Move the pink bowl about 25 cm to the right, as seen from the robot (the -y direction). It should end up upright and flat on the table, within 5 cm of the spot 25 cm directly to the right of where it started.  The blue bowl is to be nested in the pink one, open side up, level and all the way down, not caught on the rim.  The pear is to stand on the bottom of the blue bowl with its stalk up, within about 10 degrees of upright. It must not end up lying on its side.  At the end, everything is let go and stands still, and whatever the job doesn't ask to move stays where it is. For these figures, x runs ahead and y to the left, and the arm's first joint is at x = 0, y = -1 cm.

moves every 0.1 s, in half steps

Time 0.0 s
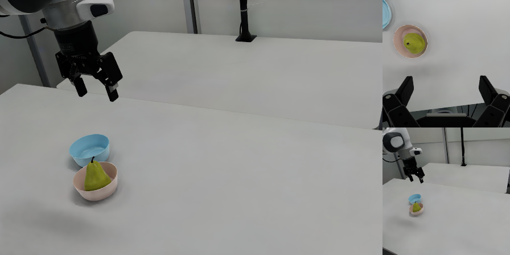C534 R435610446506600500585495447090e373551342

R489524503506486500500
R477546506511472500500
R466570509516458501500
R455582503520450500500
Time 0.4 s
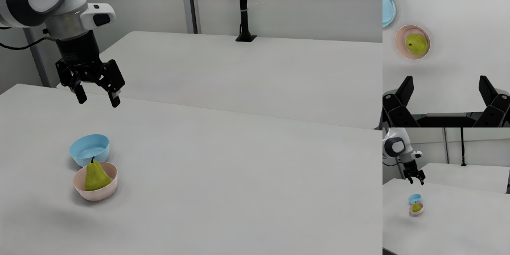C534 R434615448506600503589496455090e372551341

R449584498521446501500
R446584495524446501500
R446582492524446501500
R448582493525446500500
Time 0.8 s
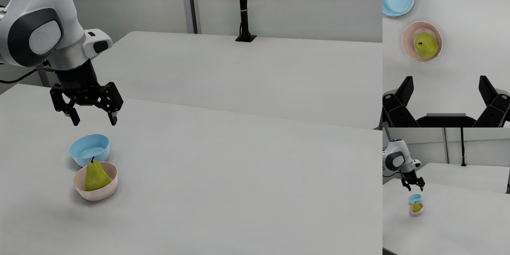C534 R427630450502599514598501483090e369550336

R450580493525444500500
R450580493525444500500
R452580495525444500500
R453574496525448500500
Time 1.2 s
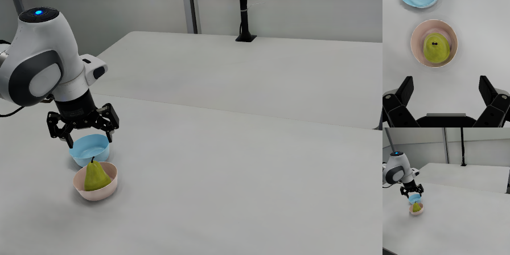C534 R420643451495597523599502510090e369549333

R465552496520462500500
R472542497517470500500
R479534502516476498500
R483530503513480498500
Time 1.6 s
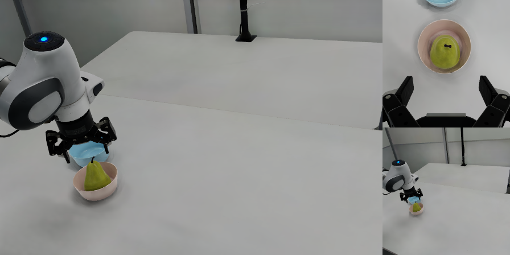C534 R416651451490595528597502526090e369549333

R486530503513484498500
R490524504510486498500
R494522509508490497500
R499520510507494499500
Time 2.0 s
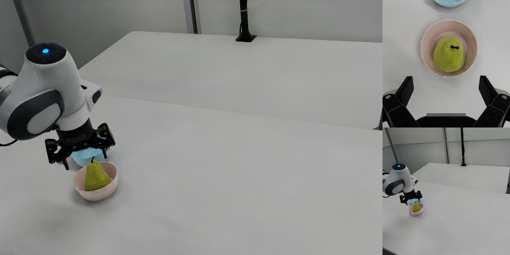C534 R414654451489595530595501531090e369549333

R499520513506496497500
R500520511
R500520511
R500516508
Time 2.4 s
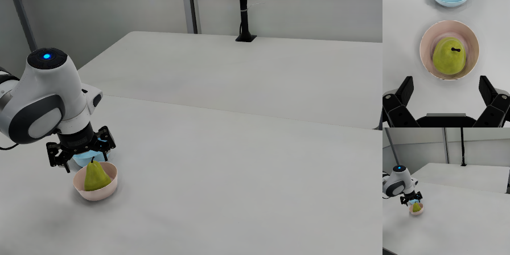C534 R414657452489595530595501532090e370550335

R500510508
R501504507
R501500507
R503500506
R503500506
R503500506
R501500504
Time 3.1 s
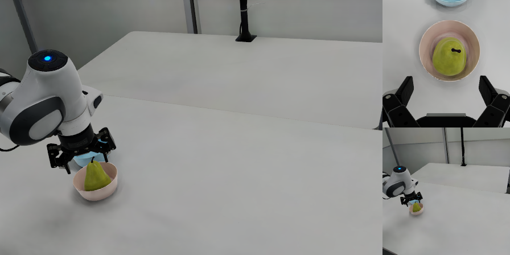C534 R414658452489595530595501532090e370550335

R501500504
hold
hold
hold
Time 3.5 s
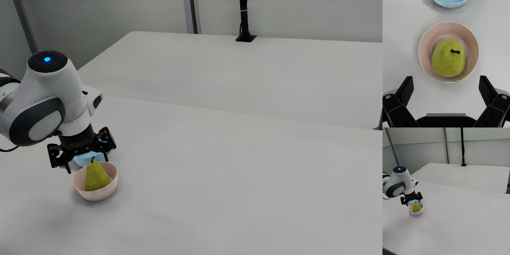C534 R414658453489594531595500532090e370550335

hold
hold
hold
hold
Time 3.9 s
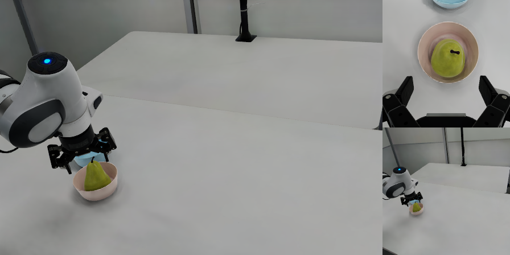C534 R414658453489594532595500533090e370550336

hold
R499518507501500501487
R496540516501500501487
R496566524500500500488
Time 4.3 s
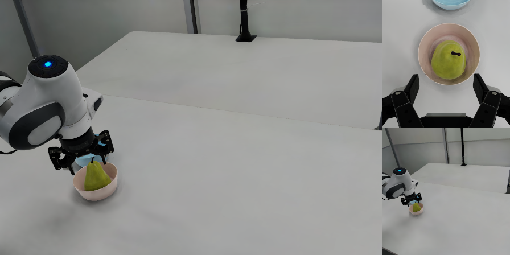C534 R413660453489594533595500533077e370550337

R496586533
R497586534
R499578533
R500558528
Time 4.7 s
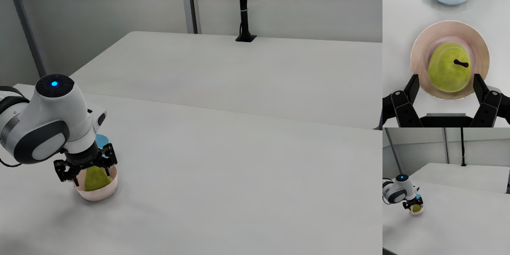C534 R412672456489594533595500532077e372551345

R499540527
R499528527
R500524525
R500524523
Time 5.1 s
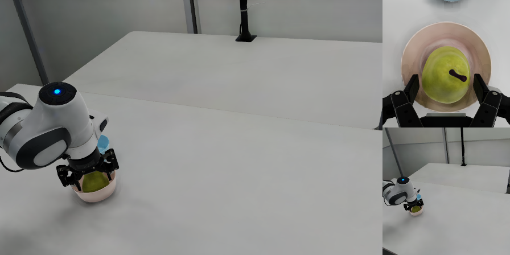C534 R412676457490594533595499532077e373552348

R500520523
R499516521
R500512520
R502508518499500501460
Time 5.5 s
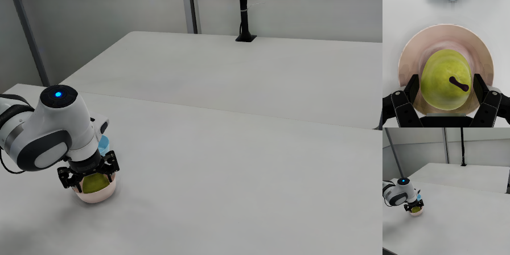C534 R412678458490594533595499532076e373553350

R502504518499500501460
R502504518499500501460
R500506517499500501460
R500506517499500501460
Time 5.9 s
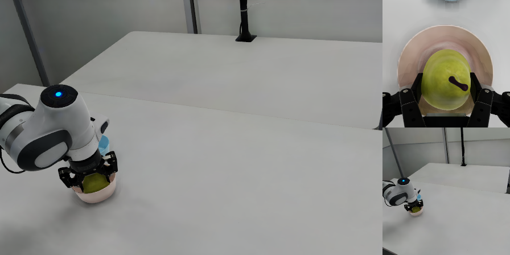C534 R412678458490594533595499532065e373553350

R502506516499500501460
R500504517
R502504516
R502504516
R500504517
R500484517
R502462516
R499432516
R497406511
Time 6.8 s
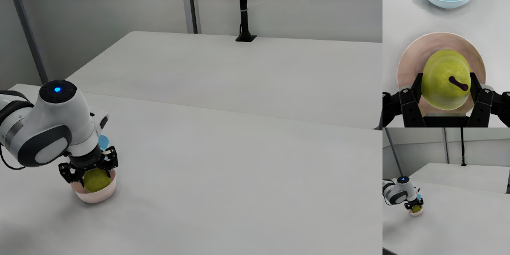C534 R413674460490594534594498533065e373553349

R486406528496504504490
R479414547496508504490
R481440545493510504490
R475468562492510503490
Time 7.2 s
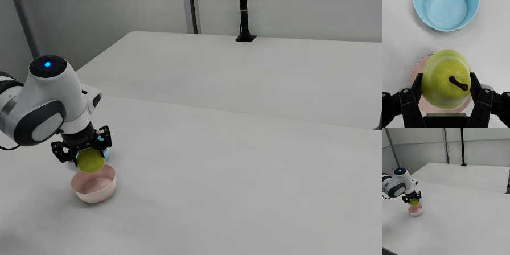C534 R410662466491593536595498531065e372552346

R474488575492512503490
R473498591492514503490
R479506575492512503490
R482508581490512502490
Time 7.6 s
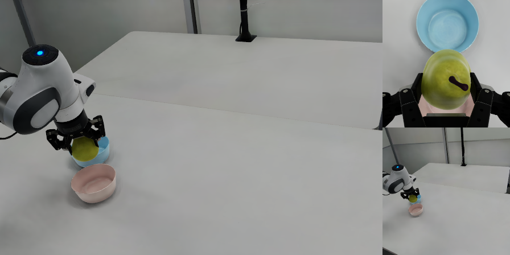C534 R406660475491593536596498527065e371553350

R485506586490512502490
R482502595493514501490
R484504579492512503490
R485508572492512503490
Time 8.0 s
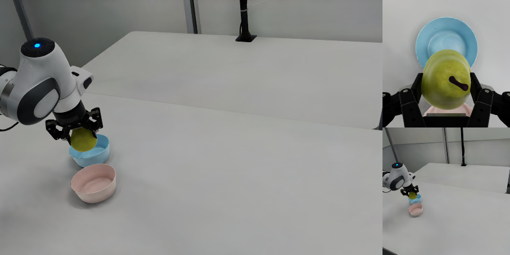C534 R403660486493593537598499522065e372556358

R489510562490510502490
R492508557490510502490
R492508551490510502490
R493508544492508500490
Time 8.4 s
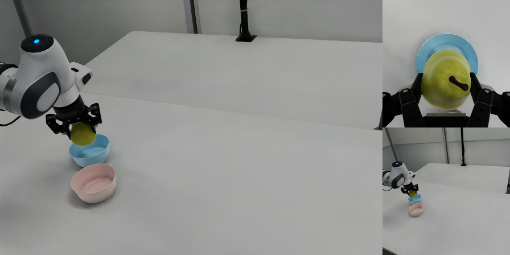C534 R401661494494593537598499518065e372559364

R495508534492508500490
R499512524492506500490
R500516517493504501490
R502520513493504501490
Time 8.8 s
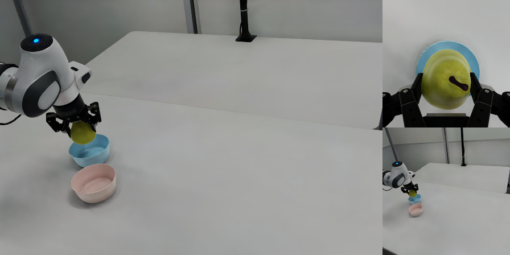C534 R400662497495593536599499517065e372560367

R503522511493504501490
R502520513493504501490
R502514513493504501490
R502510513494504500490
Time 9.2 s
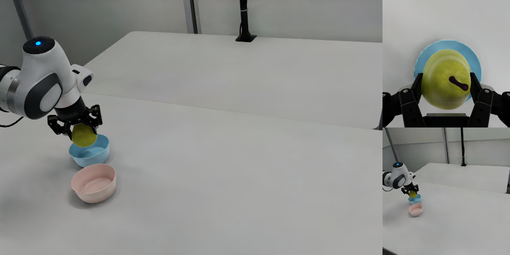C534 R400664498495593535599499517065e372561369

R502506510496504501490
R502504510496504501490
R502504510496504501490
R502504510496504501490
R502504510496504501490
R502504510496504501490
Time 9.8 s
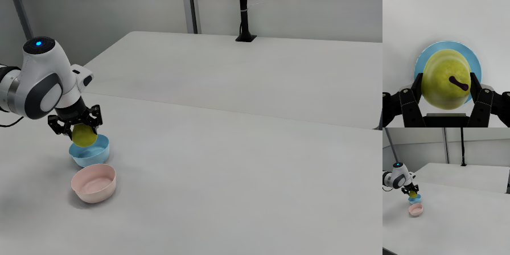C534 R400664498495593536599499517065e372562369

R501504507496504501490
R503504503
R504502499
R504500496
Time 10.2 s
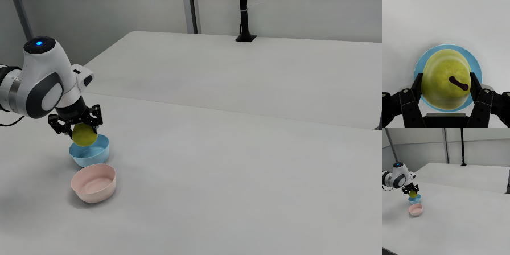C534 R400665499495593535599500515065e372562370

R503500494
R503498494
hold
hold
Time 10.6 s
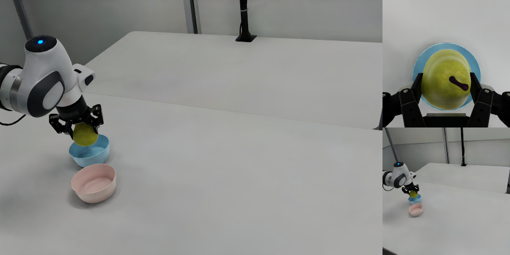C534 R400665499495594534599500515065e372563371

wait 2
R499520499
R499540499
R500554500
R501562501
R503552503
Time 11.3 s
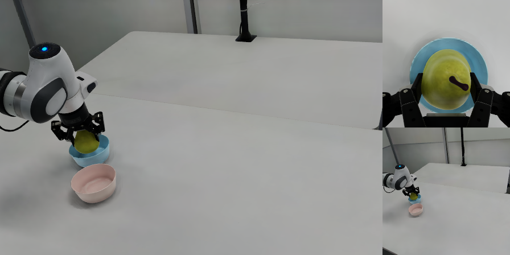C534 R400672498494595531599501515065e373564373

R503542506
R503532506507500499490
R501524504507498499490
R500520503507498499490
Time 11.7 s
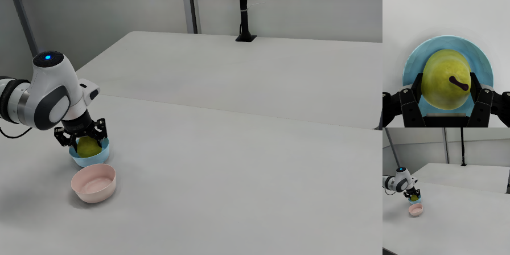C534 R400676499494595531599501515065e374566375

R500518503507498499490
R501512501507498499490
R501508501507498499490
R501506501507498499514
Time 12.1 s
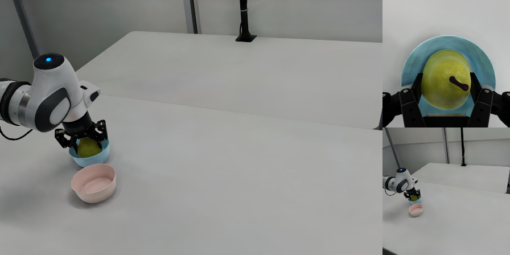C534 R400678499495595531599501515065e374567376

R501506501507498499510
R501506501507498499510
R501506501507498499500
R501506501507498499500
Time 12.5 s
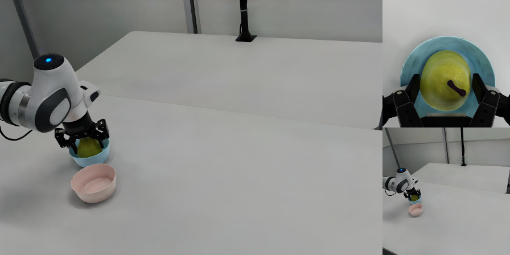C534 R400678499495595531599501515075e374567376

R501506499
R500504497
hold
hold
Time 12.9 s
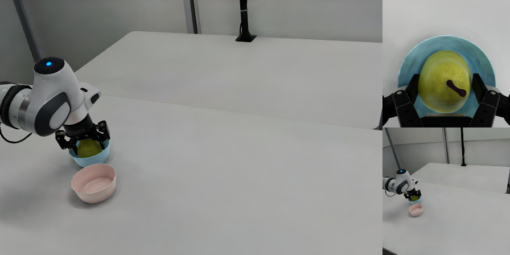C534 R400679499495594533599500515075e374567376

R499498499
R497498497
R498476490
R500456483
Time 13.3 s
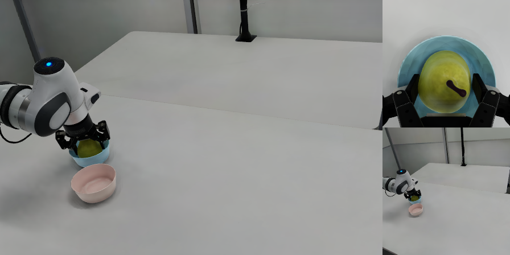C534 R400678499495594534599500515075e374566375

R503418469
R504388453
R505370435
R508364421493500501500
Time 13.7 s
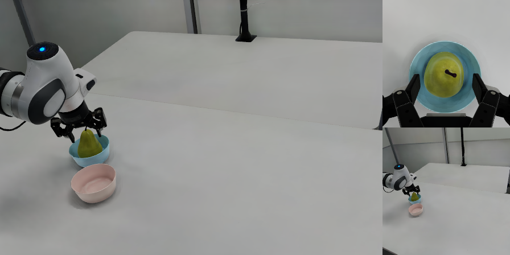C534 R401665498495593537599499516075e373562369

R519394406489510506500
R529426399483520509500
R540466391477530514462
R547492389475538517462
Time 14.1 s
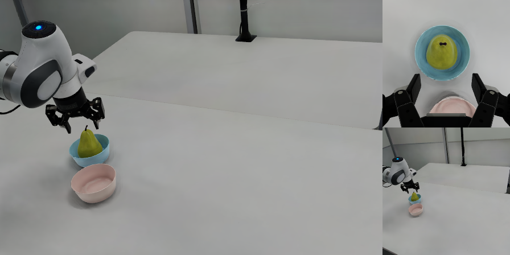C534 R406653487493594533600505508065e372556359

R536502412479532513463
R537504413479534516479
R536502412478536517494
R528498423480530514500
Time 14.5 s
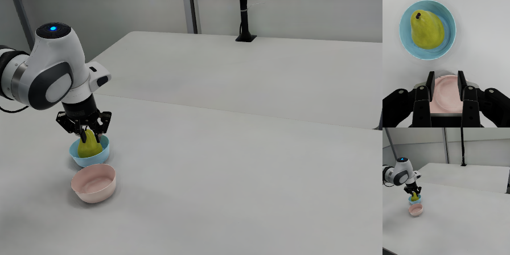C534 R412655478491596527599511494036e373555356

R532496419482532516500
R533496412479536519500
R525494423482530516500
R529494419482534519500
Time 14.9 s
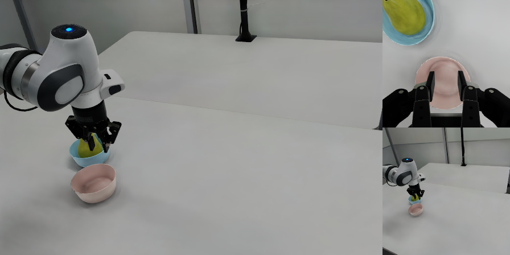C534 R419656467488597521596517477036e375554353

R530494415480538520500
R521494428483532517500
R522500426482534519500
R518506431480536520500
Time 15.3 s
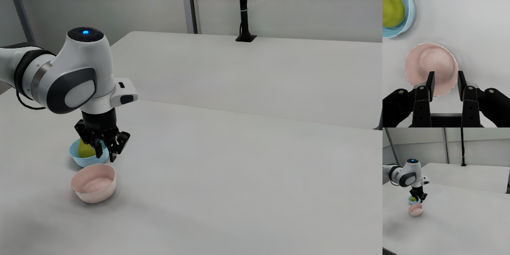C534 R424658459483597517590522462036e376554351

R509506442483532517500
R504516456487522513500
R495522470492514509500
R490528476493510507500
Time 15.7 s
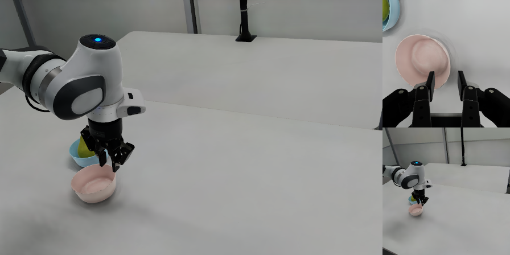C534 R426661453480597514585525454036e377554351

R493528482493508504500
R498524487494508503500
R501520493496508501500
R503518497497508500500
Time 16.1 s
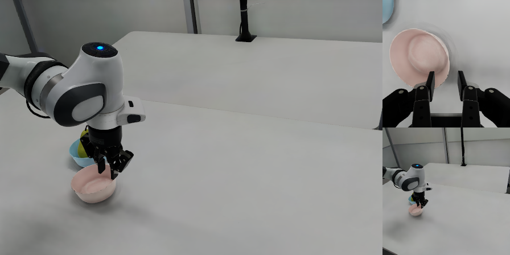C534 R424665452478597513584525453036e377554351

R501518499497508500500
R500518500497506500500
R499516501499506501500
R500510503
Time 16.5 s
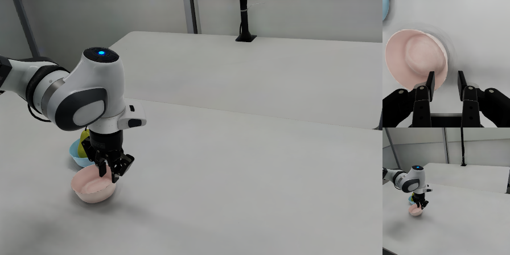C534 R424667451478597513584525452036e378554352

R500506503
hold
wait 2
R497516503
R492534506
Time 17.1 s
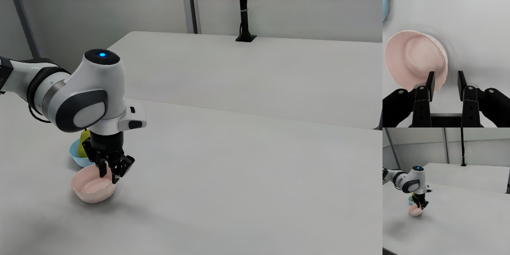C534 R424668452478597513583526451036e378555353

R489544506
R487548507
R487540507
R490530507
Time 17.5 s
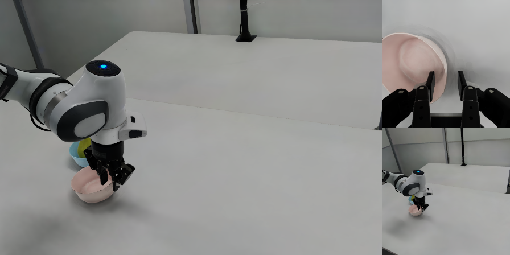C534 R423675452478597513583525450036e378556356

R493516504499500499464
R496508504501500499464
R497502503501500499467
R496498501500500500482
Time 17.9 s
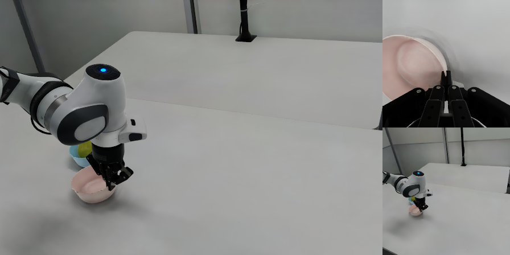C534 R423677453478597513583525449003e379556357

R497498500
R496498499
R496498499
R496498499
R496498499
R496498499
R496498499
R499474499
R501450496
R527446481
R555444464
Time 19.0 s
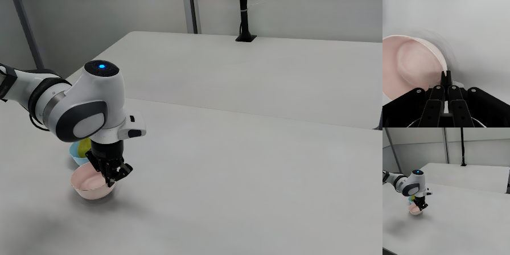C534 R424673453479597515582526450002e378556355

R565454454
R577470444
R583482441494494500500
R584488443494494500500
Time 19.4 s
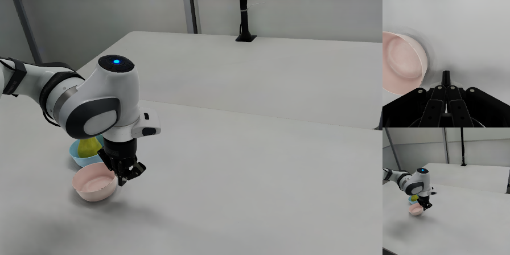C534 R434670447479597515582526448000e379555352

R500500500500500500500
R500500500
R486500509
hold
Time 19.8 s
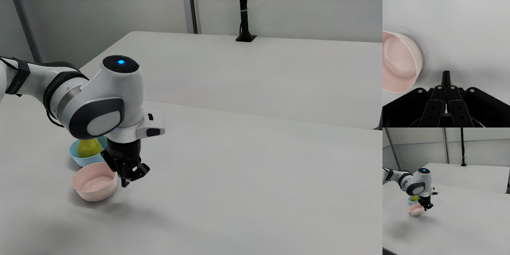C534 R435669446479597515582526449000e380555352

R506500497
R506500497
R486490511499502499536
R466482523497500500536
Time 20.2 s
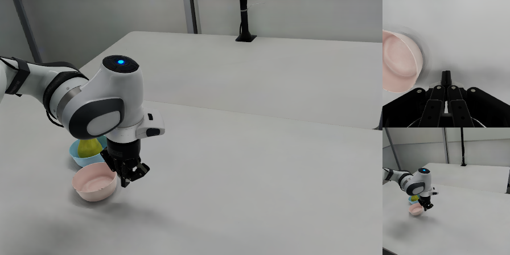C534 R434669446479597515582526449008e380555352

R447480537496500499534
R437478544496500499522
R451502536496500499509
R469526523
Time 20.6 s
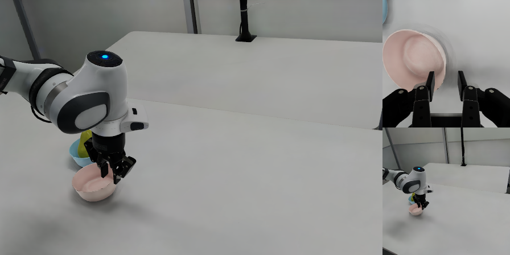C534 R424669453477596514583527450036e378555353

R490538510
R500544506
R503542506
R501536507
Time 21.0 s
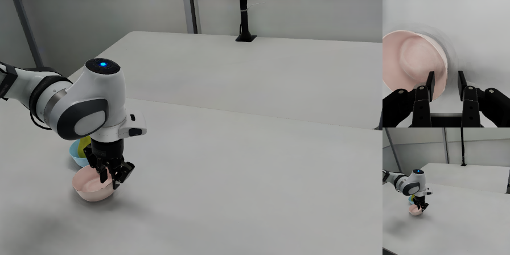C534 R423674453478597513583525450036e378556356

R499528507
R499522507
R500514506
R501508504
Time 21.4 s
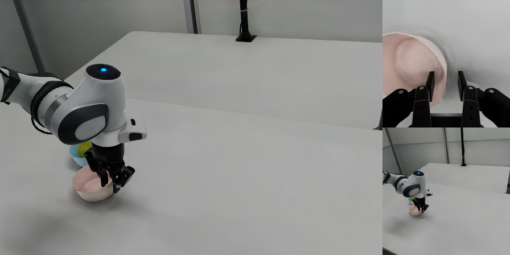C534 R423677454478597512583525450036e379557357

R501504504501502499464
R501504504501502499464
R501502504500502500466
R500502503500502500482
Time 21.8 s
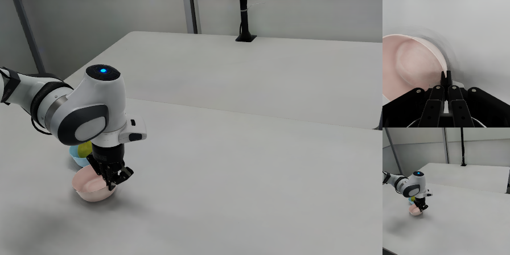C534 R423677454479597513583525449003e379557358

hold
hold
hold
hold
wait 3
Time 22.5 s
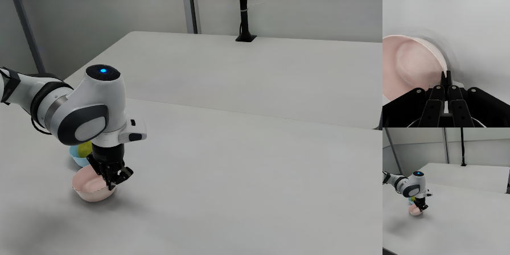C534 R423677454479597513582525449003e379557358

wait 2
R503492500
R503482500
R503470500
R503458500
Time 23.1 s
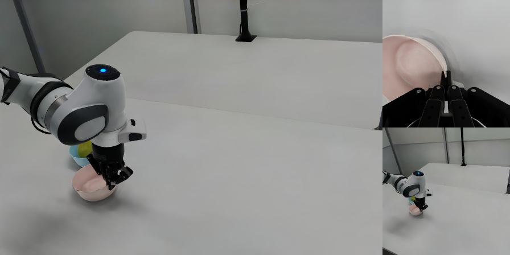C534 R423677454479597513582525448003e379557357

R503460500
R500464497
R499472493
R498476490
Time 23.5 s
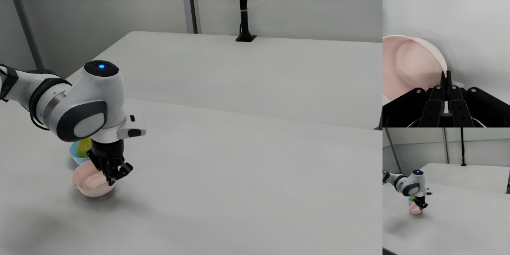C534 R423675455479597515582525448003e378556357

R497478489
R497478489
R497478489
R497478489
R497478489
R497480489
R500486492
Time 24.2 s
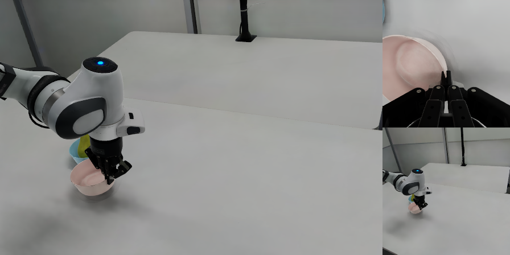C534 R422673455479597514582525449003e378556356

R501492493
R503500497
R504504499
R504506499
R504506499
R504506499
R504506499
R504506499
R504504499
R504504499
R506504500
R524500487
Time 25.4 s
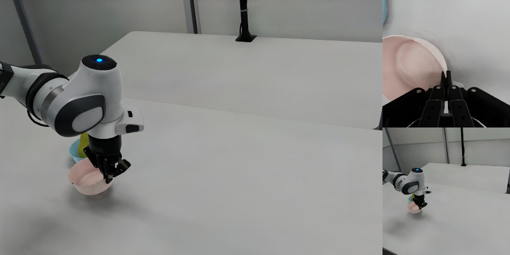C534 R422672454479597513582525449003e378556355

R544494476
R568490463
R580488455
R583486455
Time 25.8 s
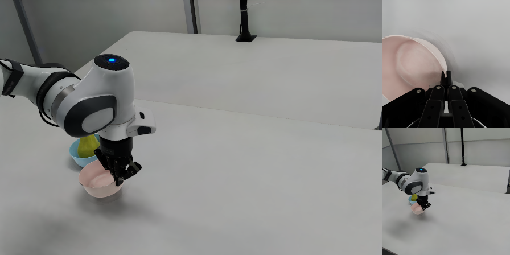C534 R431671449479597513581524447003e380556354

R584490454503494500497
R583494455503492500497
R583500455501492499497
R563504470501494499497
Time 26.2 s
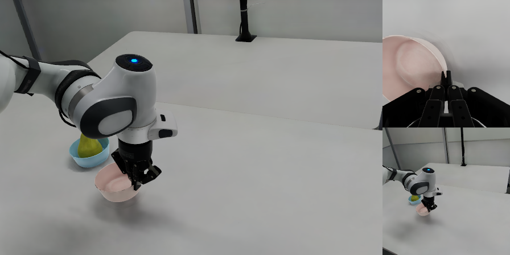C534 R444669441479597513581524447003e382556352

R565506471500494500497
R570508471500494500497
R582510465500492500497
R568510474500492500497
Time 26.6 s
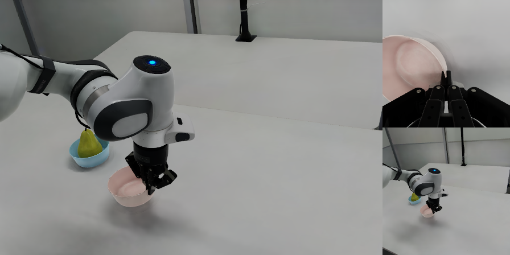C534 R453668435479597513581524446003e385556352

R572510472501492501497
R575510472503494500497
R580510470503494500497
R568510477503494500497
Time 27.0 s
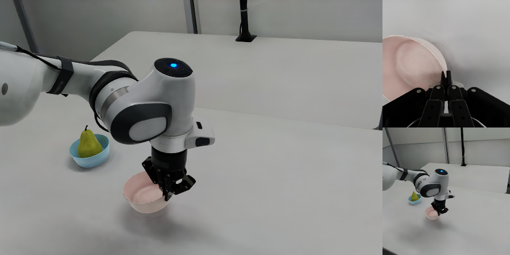C534 R463669428480597512581524447003e388558353

R561508481503494500497
R554508488504494501497
R548508491504494501497
R545508494504494501497
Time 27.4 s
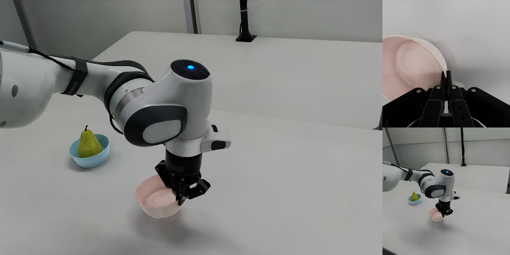C534 R470669424480597512581523447003e391559354

R540508497504494501497
R533508501504494501497
R523508505504494501497
R520514508504494501497
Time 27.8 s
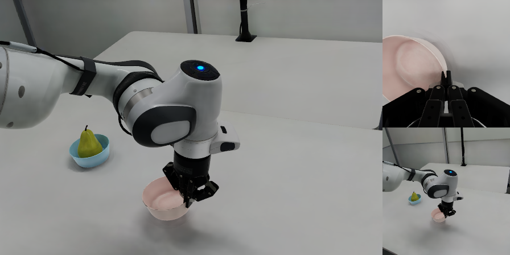C534 R474669422480597511582523447003e392560355

R517518508506496503497
R517522508506496503497
R518524507506496503497
R517520508506494503497
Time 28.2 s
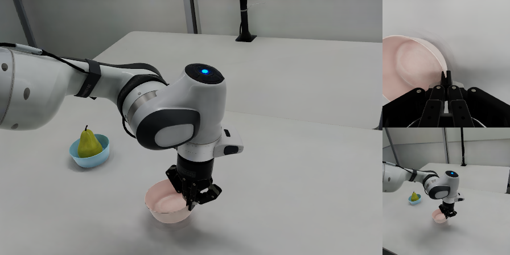C534 R475670421480597511581523447003e393561356

R514516511506494500497
R510512513507496501497
R509508514507496501497
R509508514507496501497
R509508514506496500497
R509508514506496500497
R509508514506496500497
R509508514506496500497
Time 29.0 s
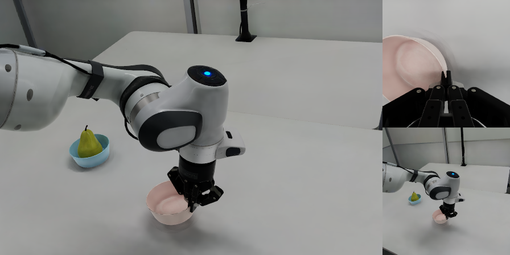C534 R476671421479597511582523447003e394561356

R509508514506496500497
R507508513506496500497
R507506510
R506504506
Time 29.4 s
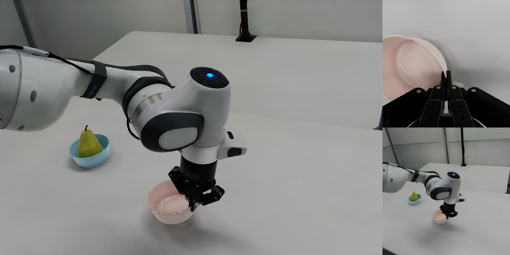C534 R476672422479597512582524449003e395562357

R506502503
R504500501
hold
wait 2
R501512501
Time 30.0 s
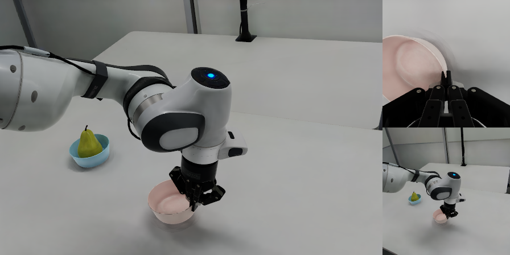C534 R477672422479597512582525449003e395562357

R501522501
R501530501
R503532500
R503530500
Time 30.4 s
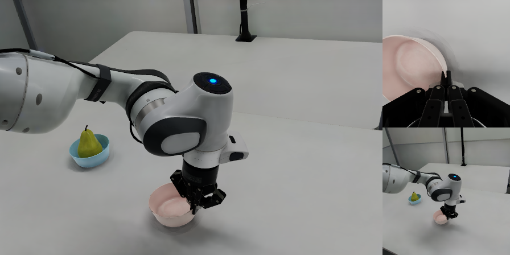C534 R477675422478597512582525449003e396563359

R501524501
R500516500
R500510500
R499506501501500499519
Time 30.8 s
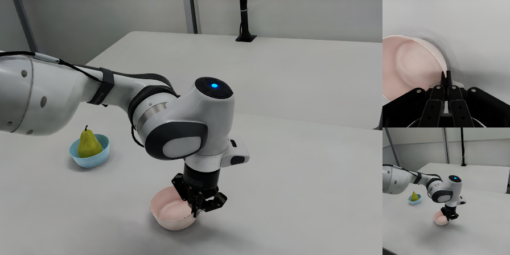C534 R477677422478597512582525449003e397564359

R499504501501500499519
R499504501501502499519
R499504501501502499507
R500504500
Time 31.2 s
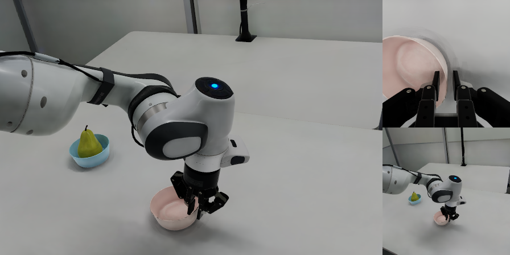C534 R477677423478597512582525449022e397564359

R500504500
R499504499
R497504500
R499504501
R497504500
R497504500
R503478497
R508452494
R499422507
R482400516
R455418534
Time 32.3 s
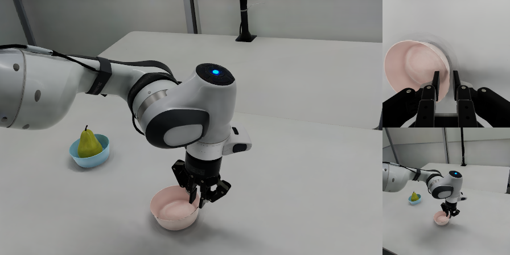C534 R479669425479597515583526450023e396563358

R434444547
R418472557494502500500
R432490540492502500500
R432498537492502500500
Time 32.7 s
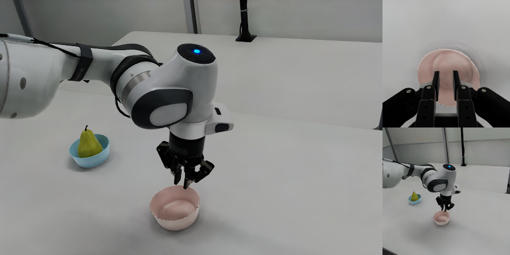C534 R470664435478596515583527451023e392561358

R432498537493504499500
R427496546493504499500
R441496532494504497500
R440494536496504496500
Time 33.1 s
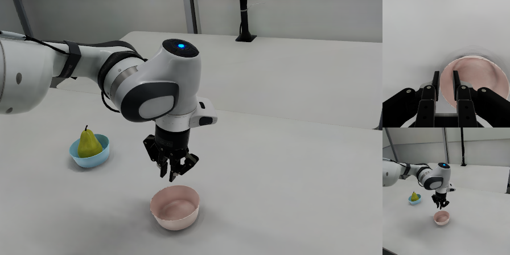C534 R462664443476596514583528451023e390561360

R440494542496504496500
R431494550497504494500
R445494539496504493500
R444494540496506493500
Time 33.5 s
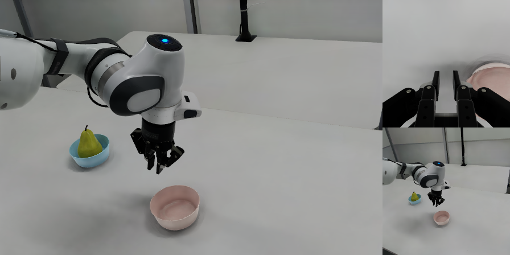C534 R454663450476596514583528452023e389561361

R441494543496506493500
R435492551497506494500
R451494539497504494500
R449492543497504494500
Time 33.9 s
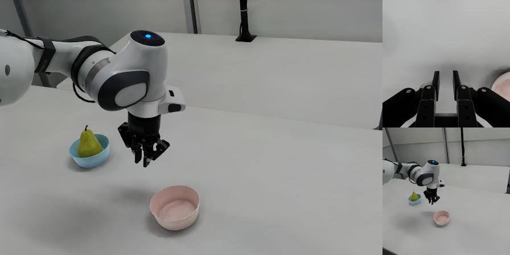C534 R446663458476596514583528451023e386561363

R448494547496506493500
R440494559496506493500
R454498547496504493500
R455500551496504493500
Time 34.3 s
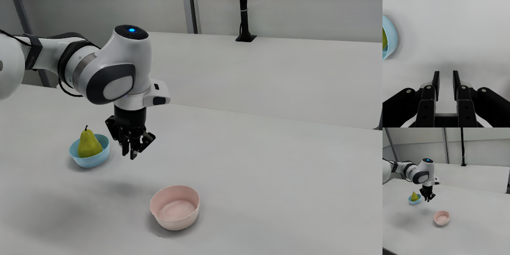C534 R436661466476596514583528451023e384562364

R455502554496504493500
R448504564496506493500
R459504553496506493500
R458506557496504493500
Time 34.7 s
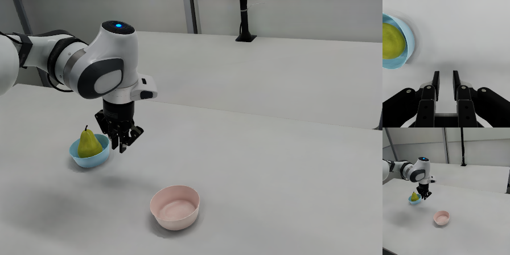C534 R428661473476596514583528451023e383563367

R455504560496504493500
R451504564499504493500
R459504553496504493500
R464508548496506493500
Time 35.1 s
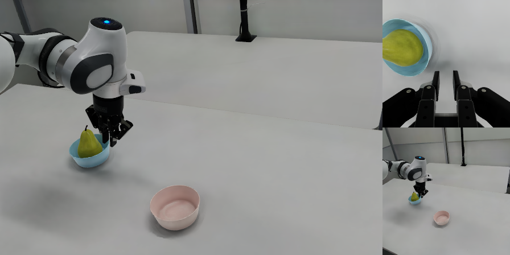C534 R421661481476596514583528451023e382565371

R472510543496506493500
R473512538497506494500
R478512534497504494500
R480510531499504493500
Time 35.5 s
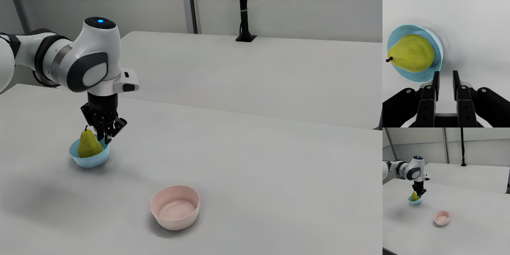C534 R417662486476596513583528451023e381566373

R486508526499504493500
R490512518499506493500
R493516513497506494500
R496520510497506494500
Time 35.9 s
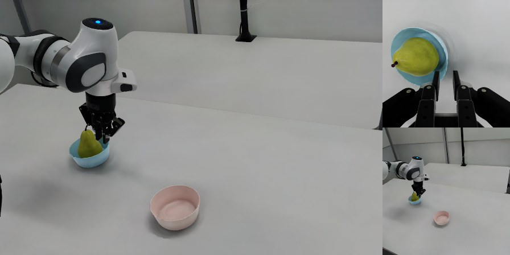C534 R415663488476596513583528451023e381568375

R496522510499504493500
R496522510499504493500
R494516509499504493500
R496510507497504494500
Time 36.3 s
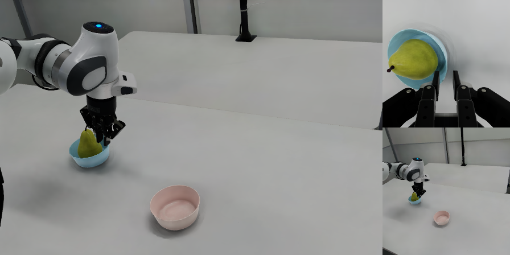C534 R415666489476596513583527451023e381568376

R497506506497504494500
R499504504499504493500
R499502504499504493500
R497502503499504493500
R497502503497504494500
R497502503497504494500
R497504503497504494500
R497504503497504494500
R497504503497504494500
R497504503497504494500
R497504503497504494500
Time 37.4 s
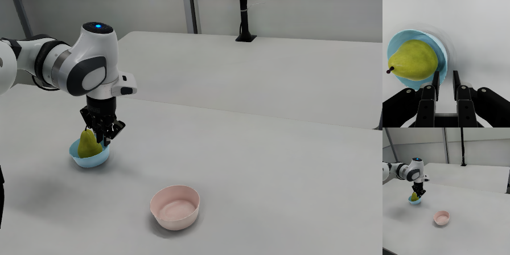C534 R415666489477596513583527451023e381569376

R497502503499504496500
hold
hold
hold
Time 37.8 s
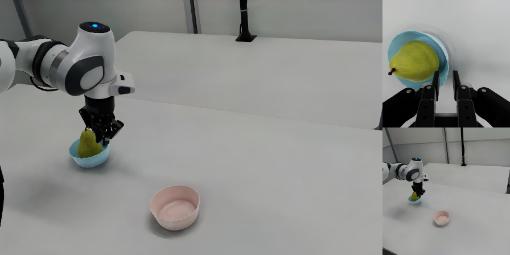C534 R414666490478597512583525450023e381569376

hold
hold
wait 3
R497518500
R494532500
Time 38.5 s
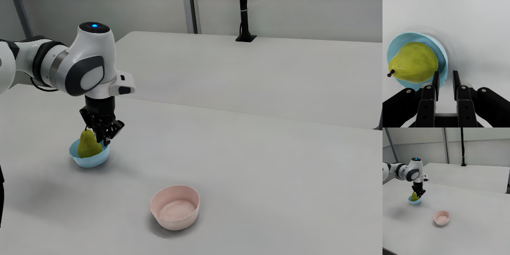C534 R415667490479597513582525449023e381569377

R493538501
R492536500
R493528499
R493522499
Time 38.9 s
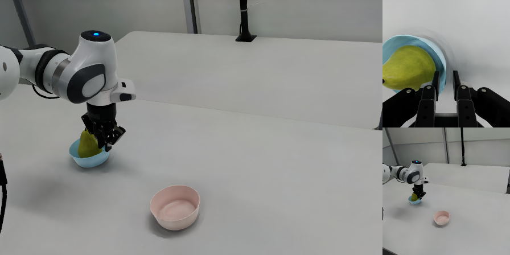C534 R414672490479597512582524449023e381570378

R494516497
R493514499
R491512497
R491512497
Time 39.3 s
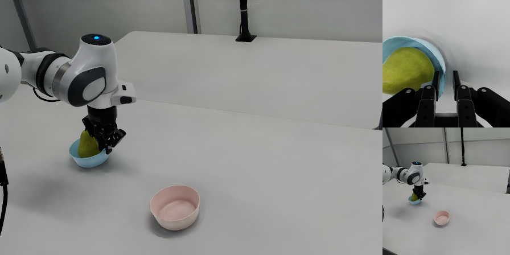C534 R414674491479597512582524449023e381571379

R493508496
R494506497
R494502497501500501486
R494502497501500501486
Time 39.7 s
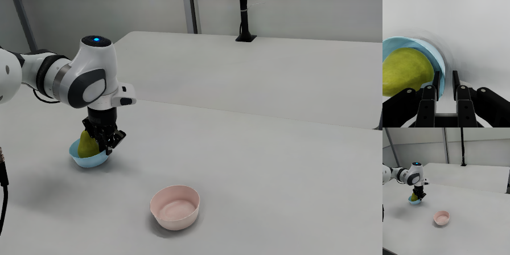C534 R414675491479597512582524449015e381571379

R494500497501500501487
R493500496
R494500494
R494500494
R494500494
R493500496
R493500496
R493500496
R496498496501500501492
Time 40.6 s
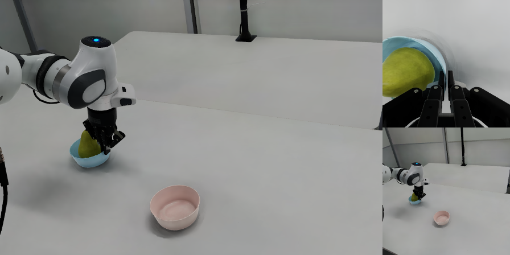C534 R414675491480597512582524449008e381571379

R496498496501500501492
R496498496501500501492
R496498496
R496498496
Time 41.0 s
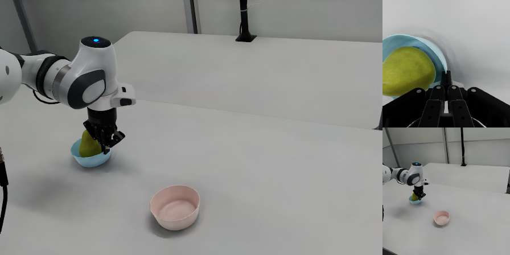C534 R414675491480597513582524449003e381571379

R496498496
R496498496
R496498496
R496498496
R496498496
R497480494
R500464492
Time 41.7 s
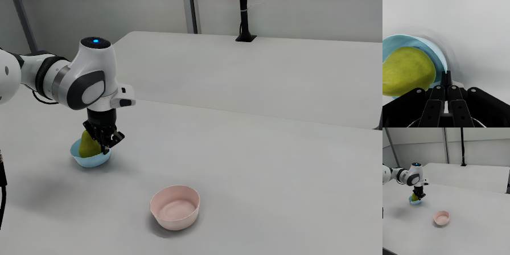C534 R413675491479597513582524448003e381571379

R520452474
R538446453
R536456452
R545464437497496503498
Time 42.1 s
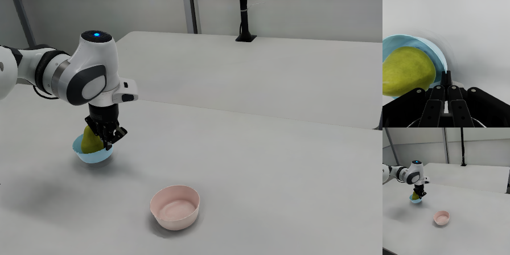C534 R418670487481597515582524448003e381568375

R552470430497496503498
R559474420494494503498
R545478437496494504498
R545476435497494503498
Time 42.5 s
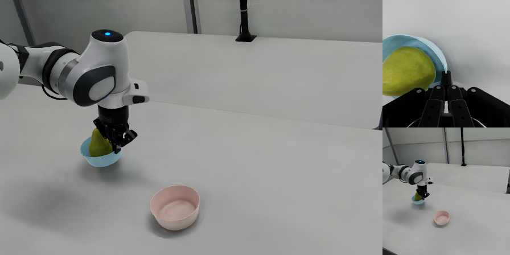C534 R425668480480597514582524448003e382565371

R548474435497496503498
R554472425497496503498
R543474439497496503498
R546474436497494503498
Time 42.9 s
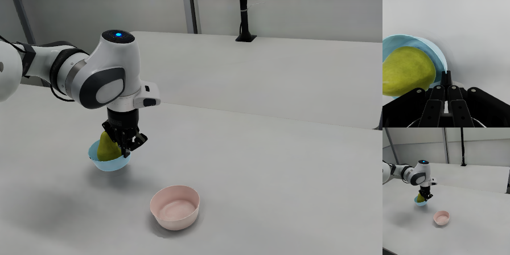C534 R434666470481597515582524447003e383562366

R549474433497494503498
R556472426497494503498
R545476440497496503498
R548474437497496503498
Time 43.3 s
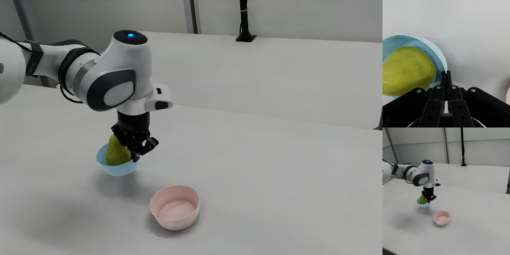C534 R441664462480597515582524447003e385561363

R549472433497494503498
R556472426497494503498
R546474439497494503498
R548476437497496503498
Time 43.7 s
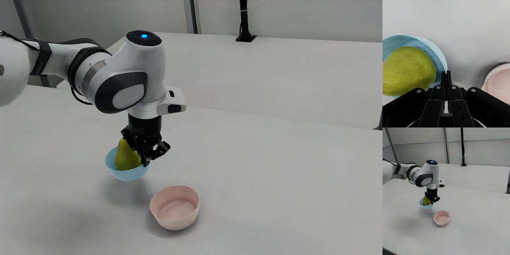C534 R448662455480597515582525448003e386560360

R550478435496494501498
R559478429496494501498
R548480440496494501498
R552482436496494501498
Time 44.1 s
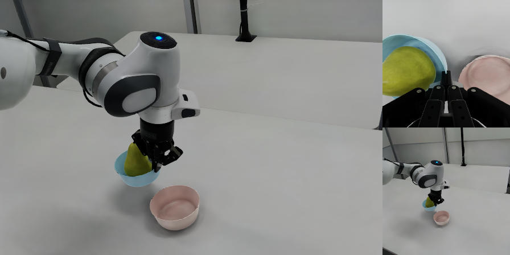C534 R457661446480597515581525448003e387559357

R555482433496494501498
R562482426496494501498
R549484439496496501498
R552482436496496501498
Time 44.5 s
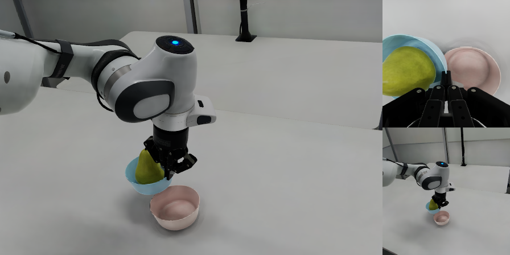C534 R465660437480597515581525447003e389559355

R552482439496494501498
R555480436496494501498
R548480446496494501498
R543482453496494501498
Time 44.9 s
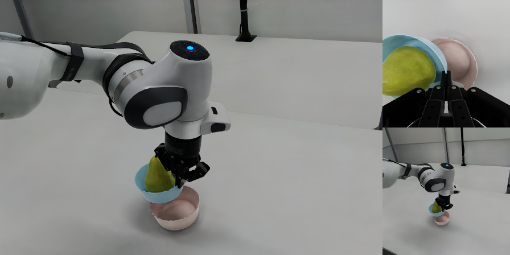C534 R471660429480597515581525447003e390559354

R538482461496494501498
R535482467496494501498
R534484471496494501498
R531484474496494501498
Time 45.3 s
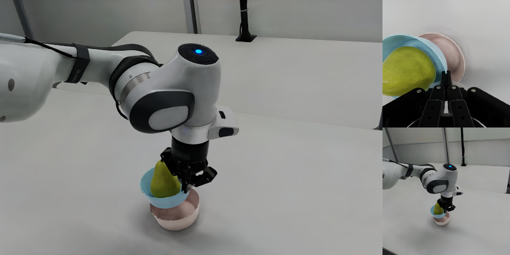C534 R474660425480597515581525447003e391559353

R528484480496494501498
R524490484496494501498
R521496490496494501498
R520502491496494501498
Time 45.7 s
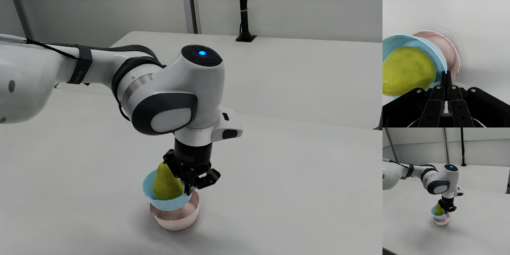C534 R476660423480597515582525448003e392559352

R520506491496494501498
R520506491496496501498
R518502493496496501498
R518498496496496501498
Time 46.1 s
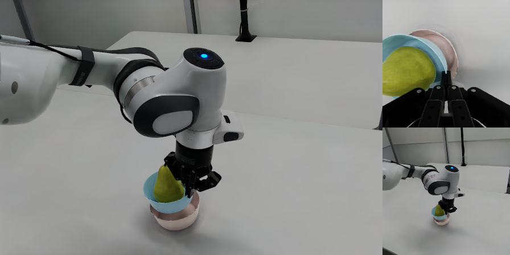C534 R476662422480597515582525448003e392559353

R517496497
R517496497
R517496497
R517496497
R517494497
R517494497
R516494498
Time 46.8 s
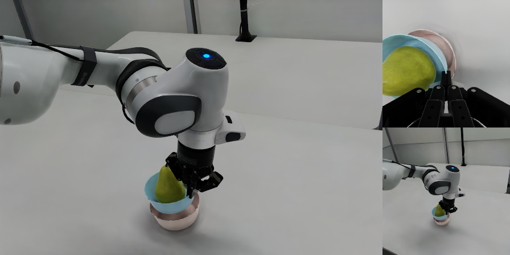C534 R477662422480597514582525448003e393559353

R511494500
R508494500
R508494500
R508494500
R507494499
R507496499
R507496499
R507496499
R507494499
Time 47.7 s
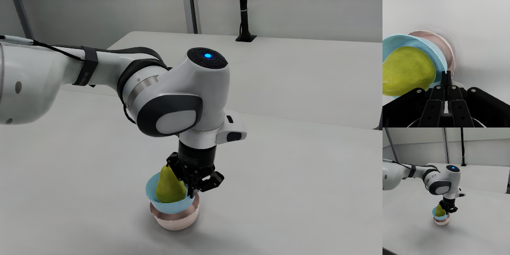C534 R477662422479597514582525448003e393560353

R507494499
R507496499
R507496499
R507496499
R507496499
R504496499
R504498499
R504498499
R504498499
R504496499
R504496499
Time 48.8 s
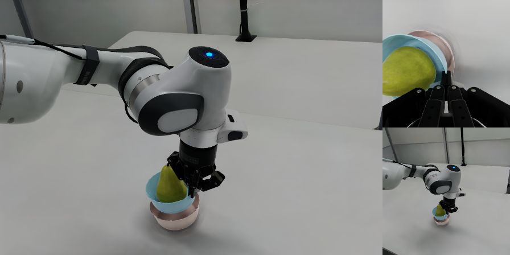C534 R477662422479597514582525449003e393560354

R504496499
R504498499
R504498499
hold
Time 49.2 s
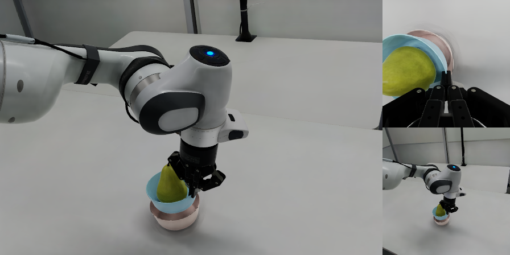C534 R478661422479597513582525449003e394560354

hold
hold
hold
hold
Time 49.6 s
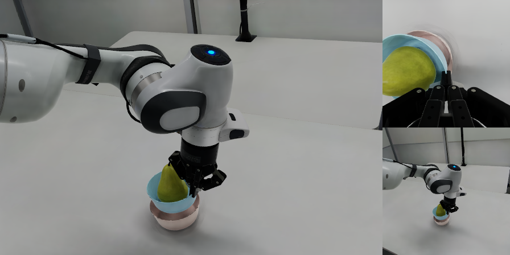C534 R478661422479597513582524449003e394561354

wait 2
R499514499
R499530499
R499540499
R499546499
R500542500
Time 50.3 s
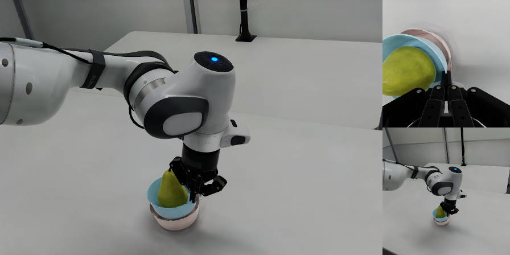C534 R478665421477597511582525449003e395561355

R503534503
R501530504506502497498
R500526506507502496498
R500524506507502496498
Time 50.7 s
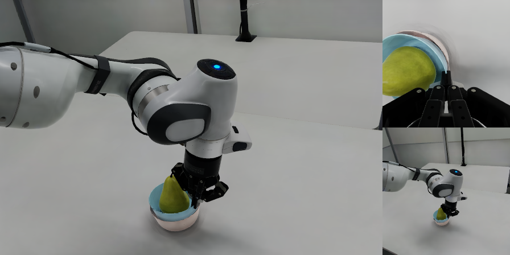C534 R478669421477597509583524449003e396563357

R499522507507502496498
R499520507507504496498
R499518507507504496498
R499514507508504497498
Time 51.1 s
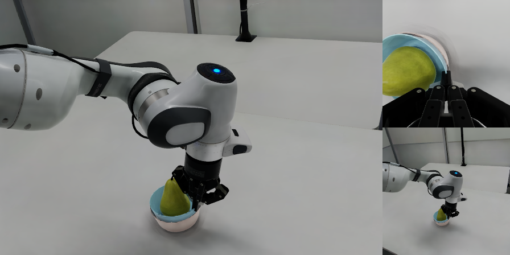C534 R478671421478597509583524450003e397563357

R499512507508504497498
R499510507508504497498
R499508507507504496498
R499508507507504496514
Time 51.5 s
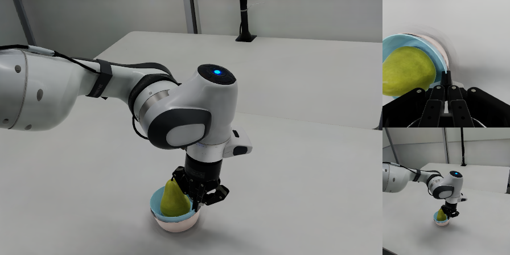C534 R478671421477597510583524450003e397563357

R499508507507504496514
R497508506506504497513
R497508506506504497500
R497508506506504497500
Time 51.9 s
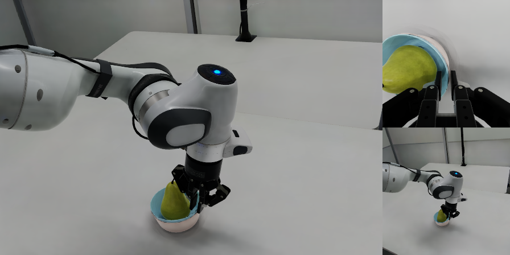C534 R478671421478597510583524450016e397563357

R497508506506504497500
R497508506506504497500
R497508506506504497500
R496504504
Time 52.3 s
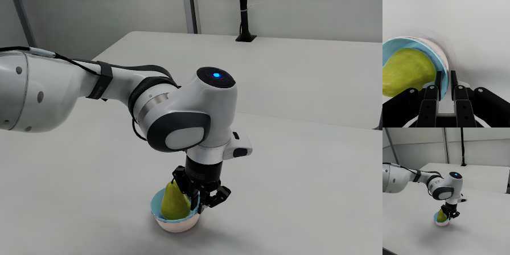C534 R479673421479597511582524449016e397563357

R494500503
R493496501
R499478499
R501462496
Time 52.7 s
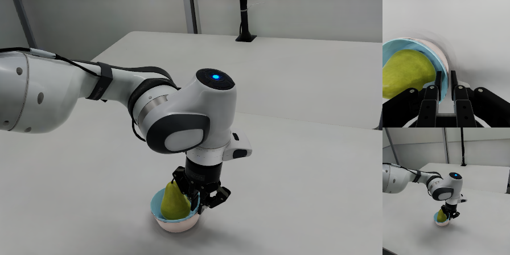C534 R479673422479597512582524448016e397563357

R508432491
R514406486
R520382477
R522366472
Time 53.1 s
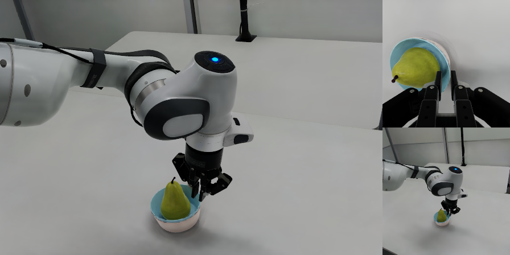C534 R481661422480597515583525449016e395561354

R524374470494498503540
R522386472494500503540
R514426477492500503540
R508460483492500503540
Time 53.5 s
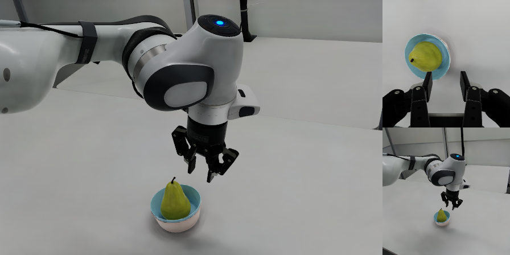C534 R484646420480597517583526450049e394559351

R503484486490500504540
R501494487490500504534
R501494487489502503522
R504494487490502502510
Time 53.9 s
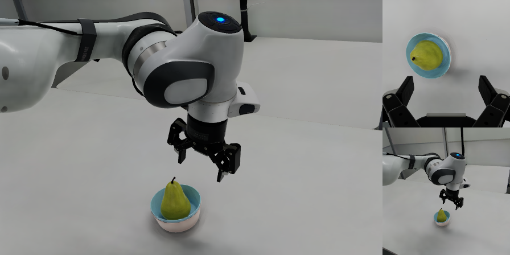C534 R484645419480596517583526451089e394559351

R504494487490502502500
R503494489490502502500
R503494489490502502500
R503494489492502503500
R503494489492502503500
R503494489492502503500
R503494489492502503500
R503494489492502503500
R504494490492502503500
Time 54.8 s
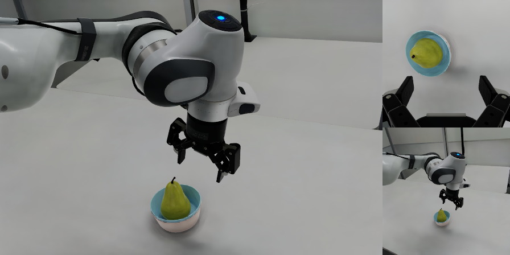C534 R483645418479597515583526450090e394559351

R506498494493502501500
R507500499
R506502500
R503502500
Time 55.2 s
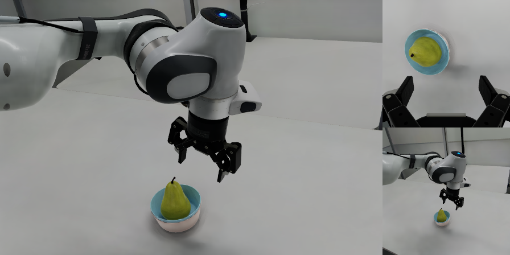C534 R484644418479597514582525449090e395560351

hold
hold
hold
hold
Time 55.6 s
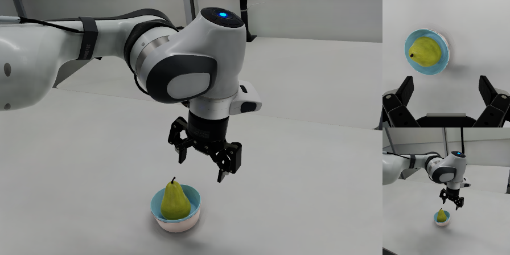C534 R484644418479597513582525449090e395560352

done
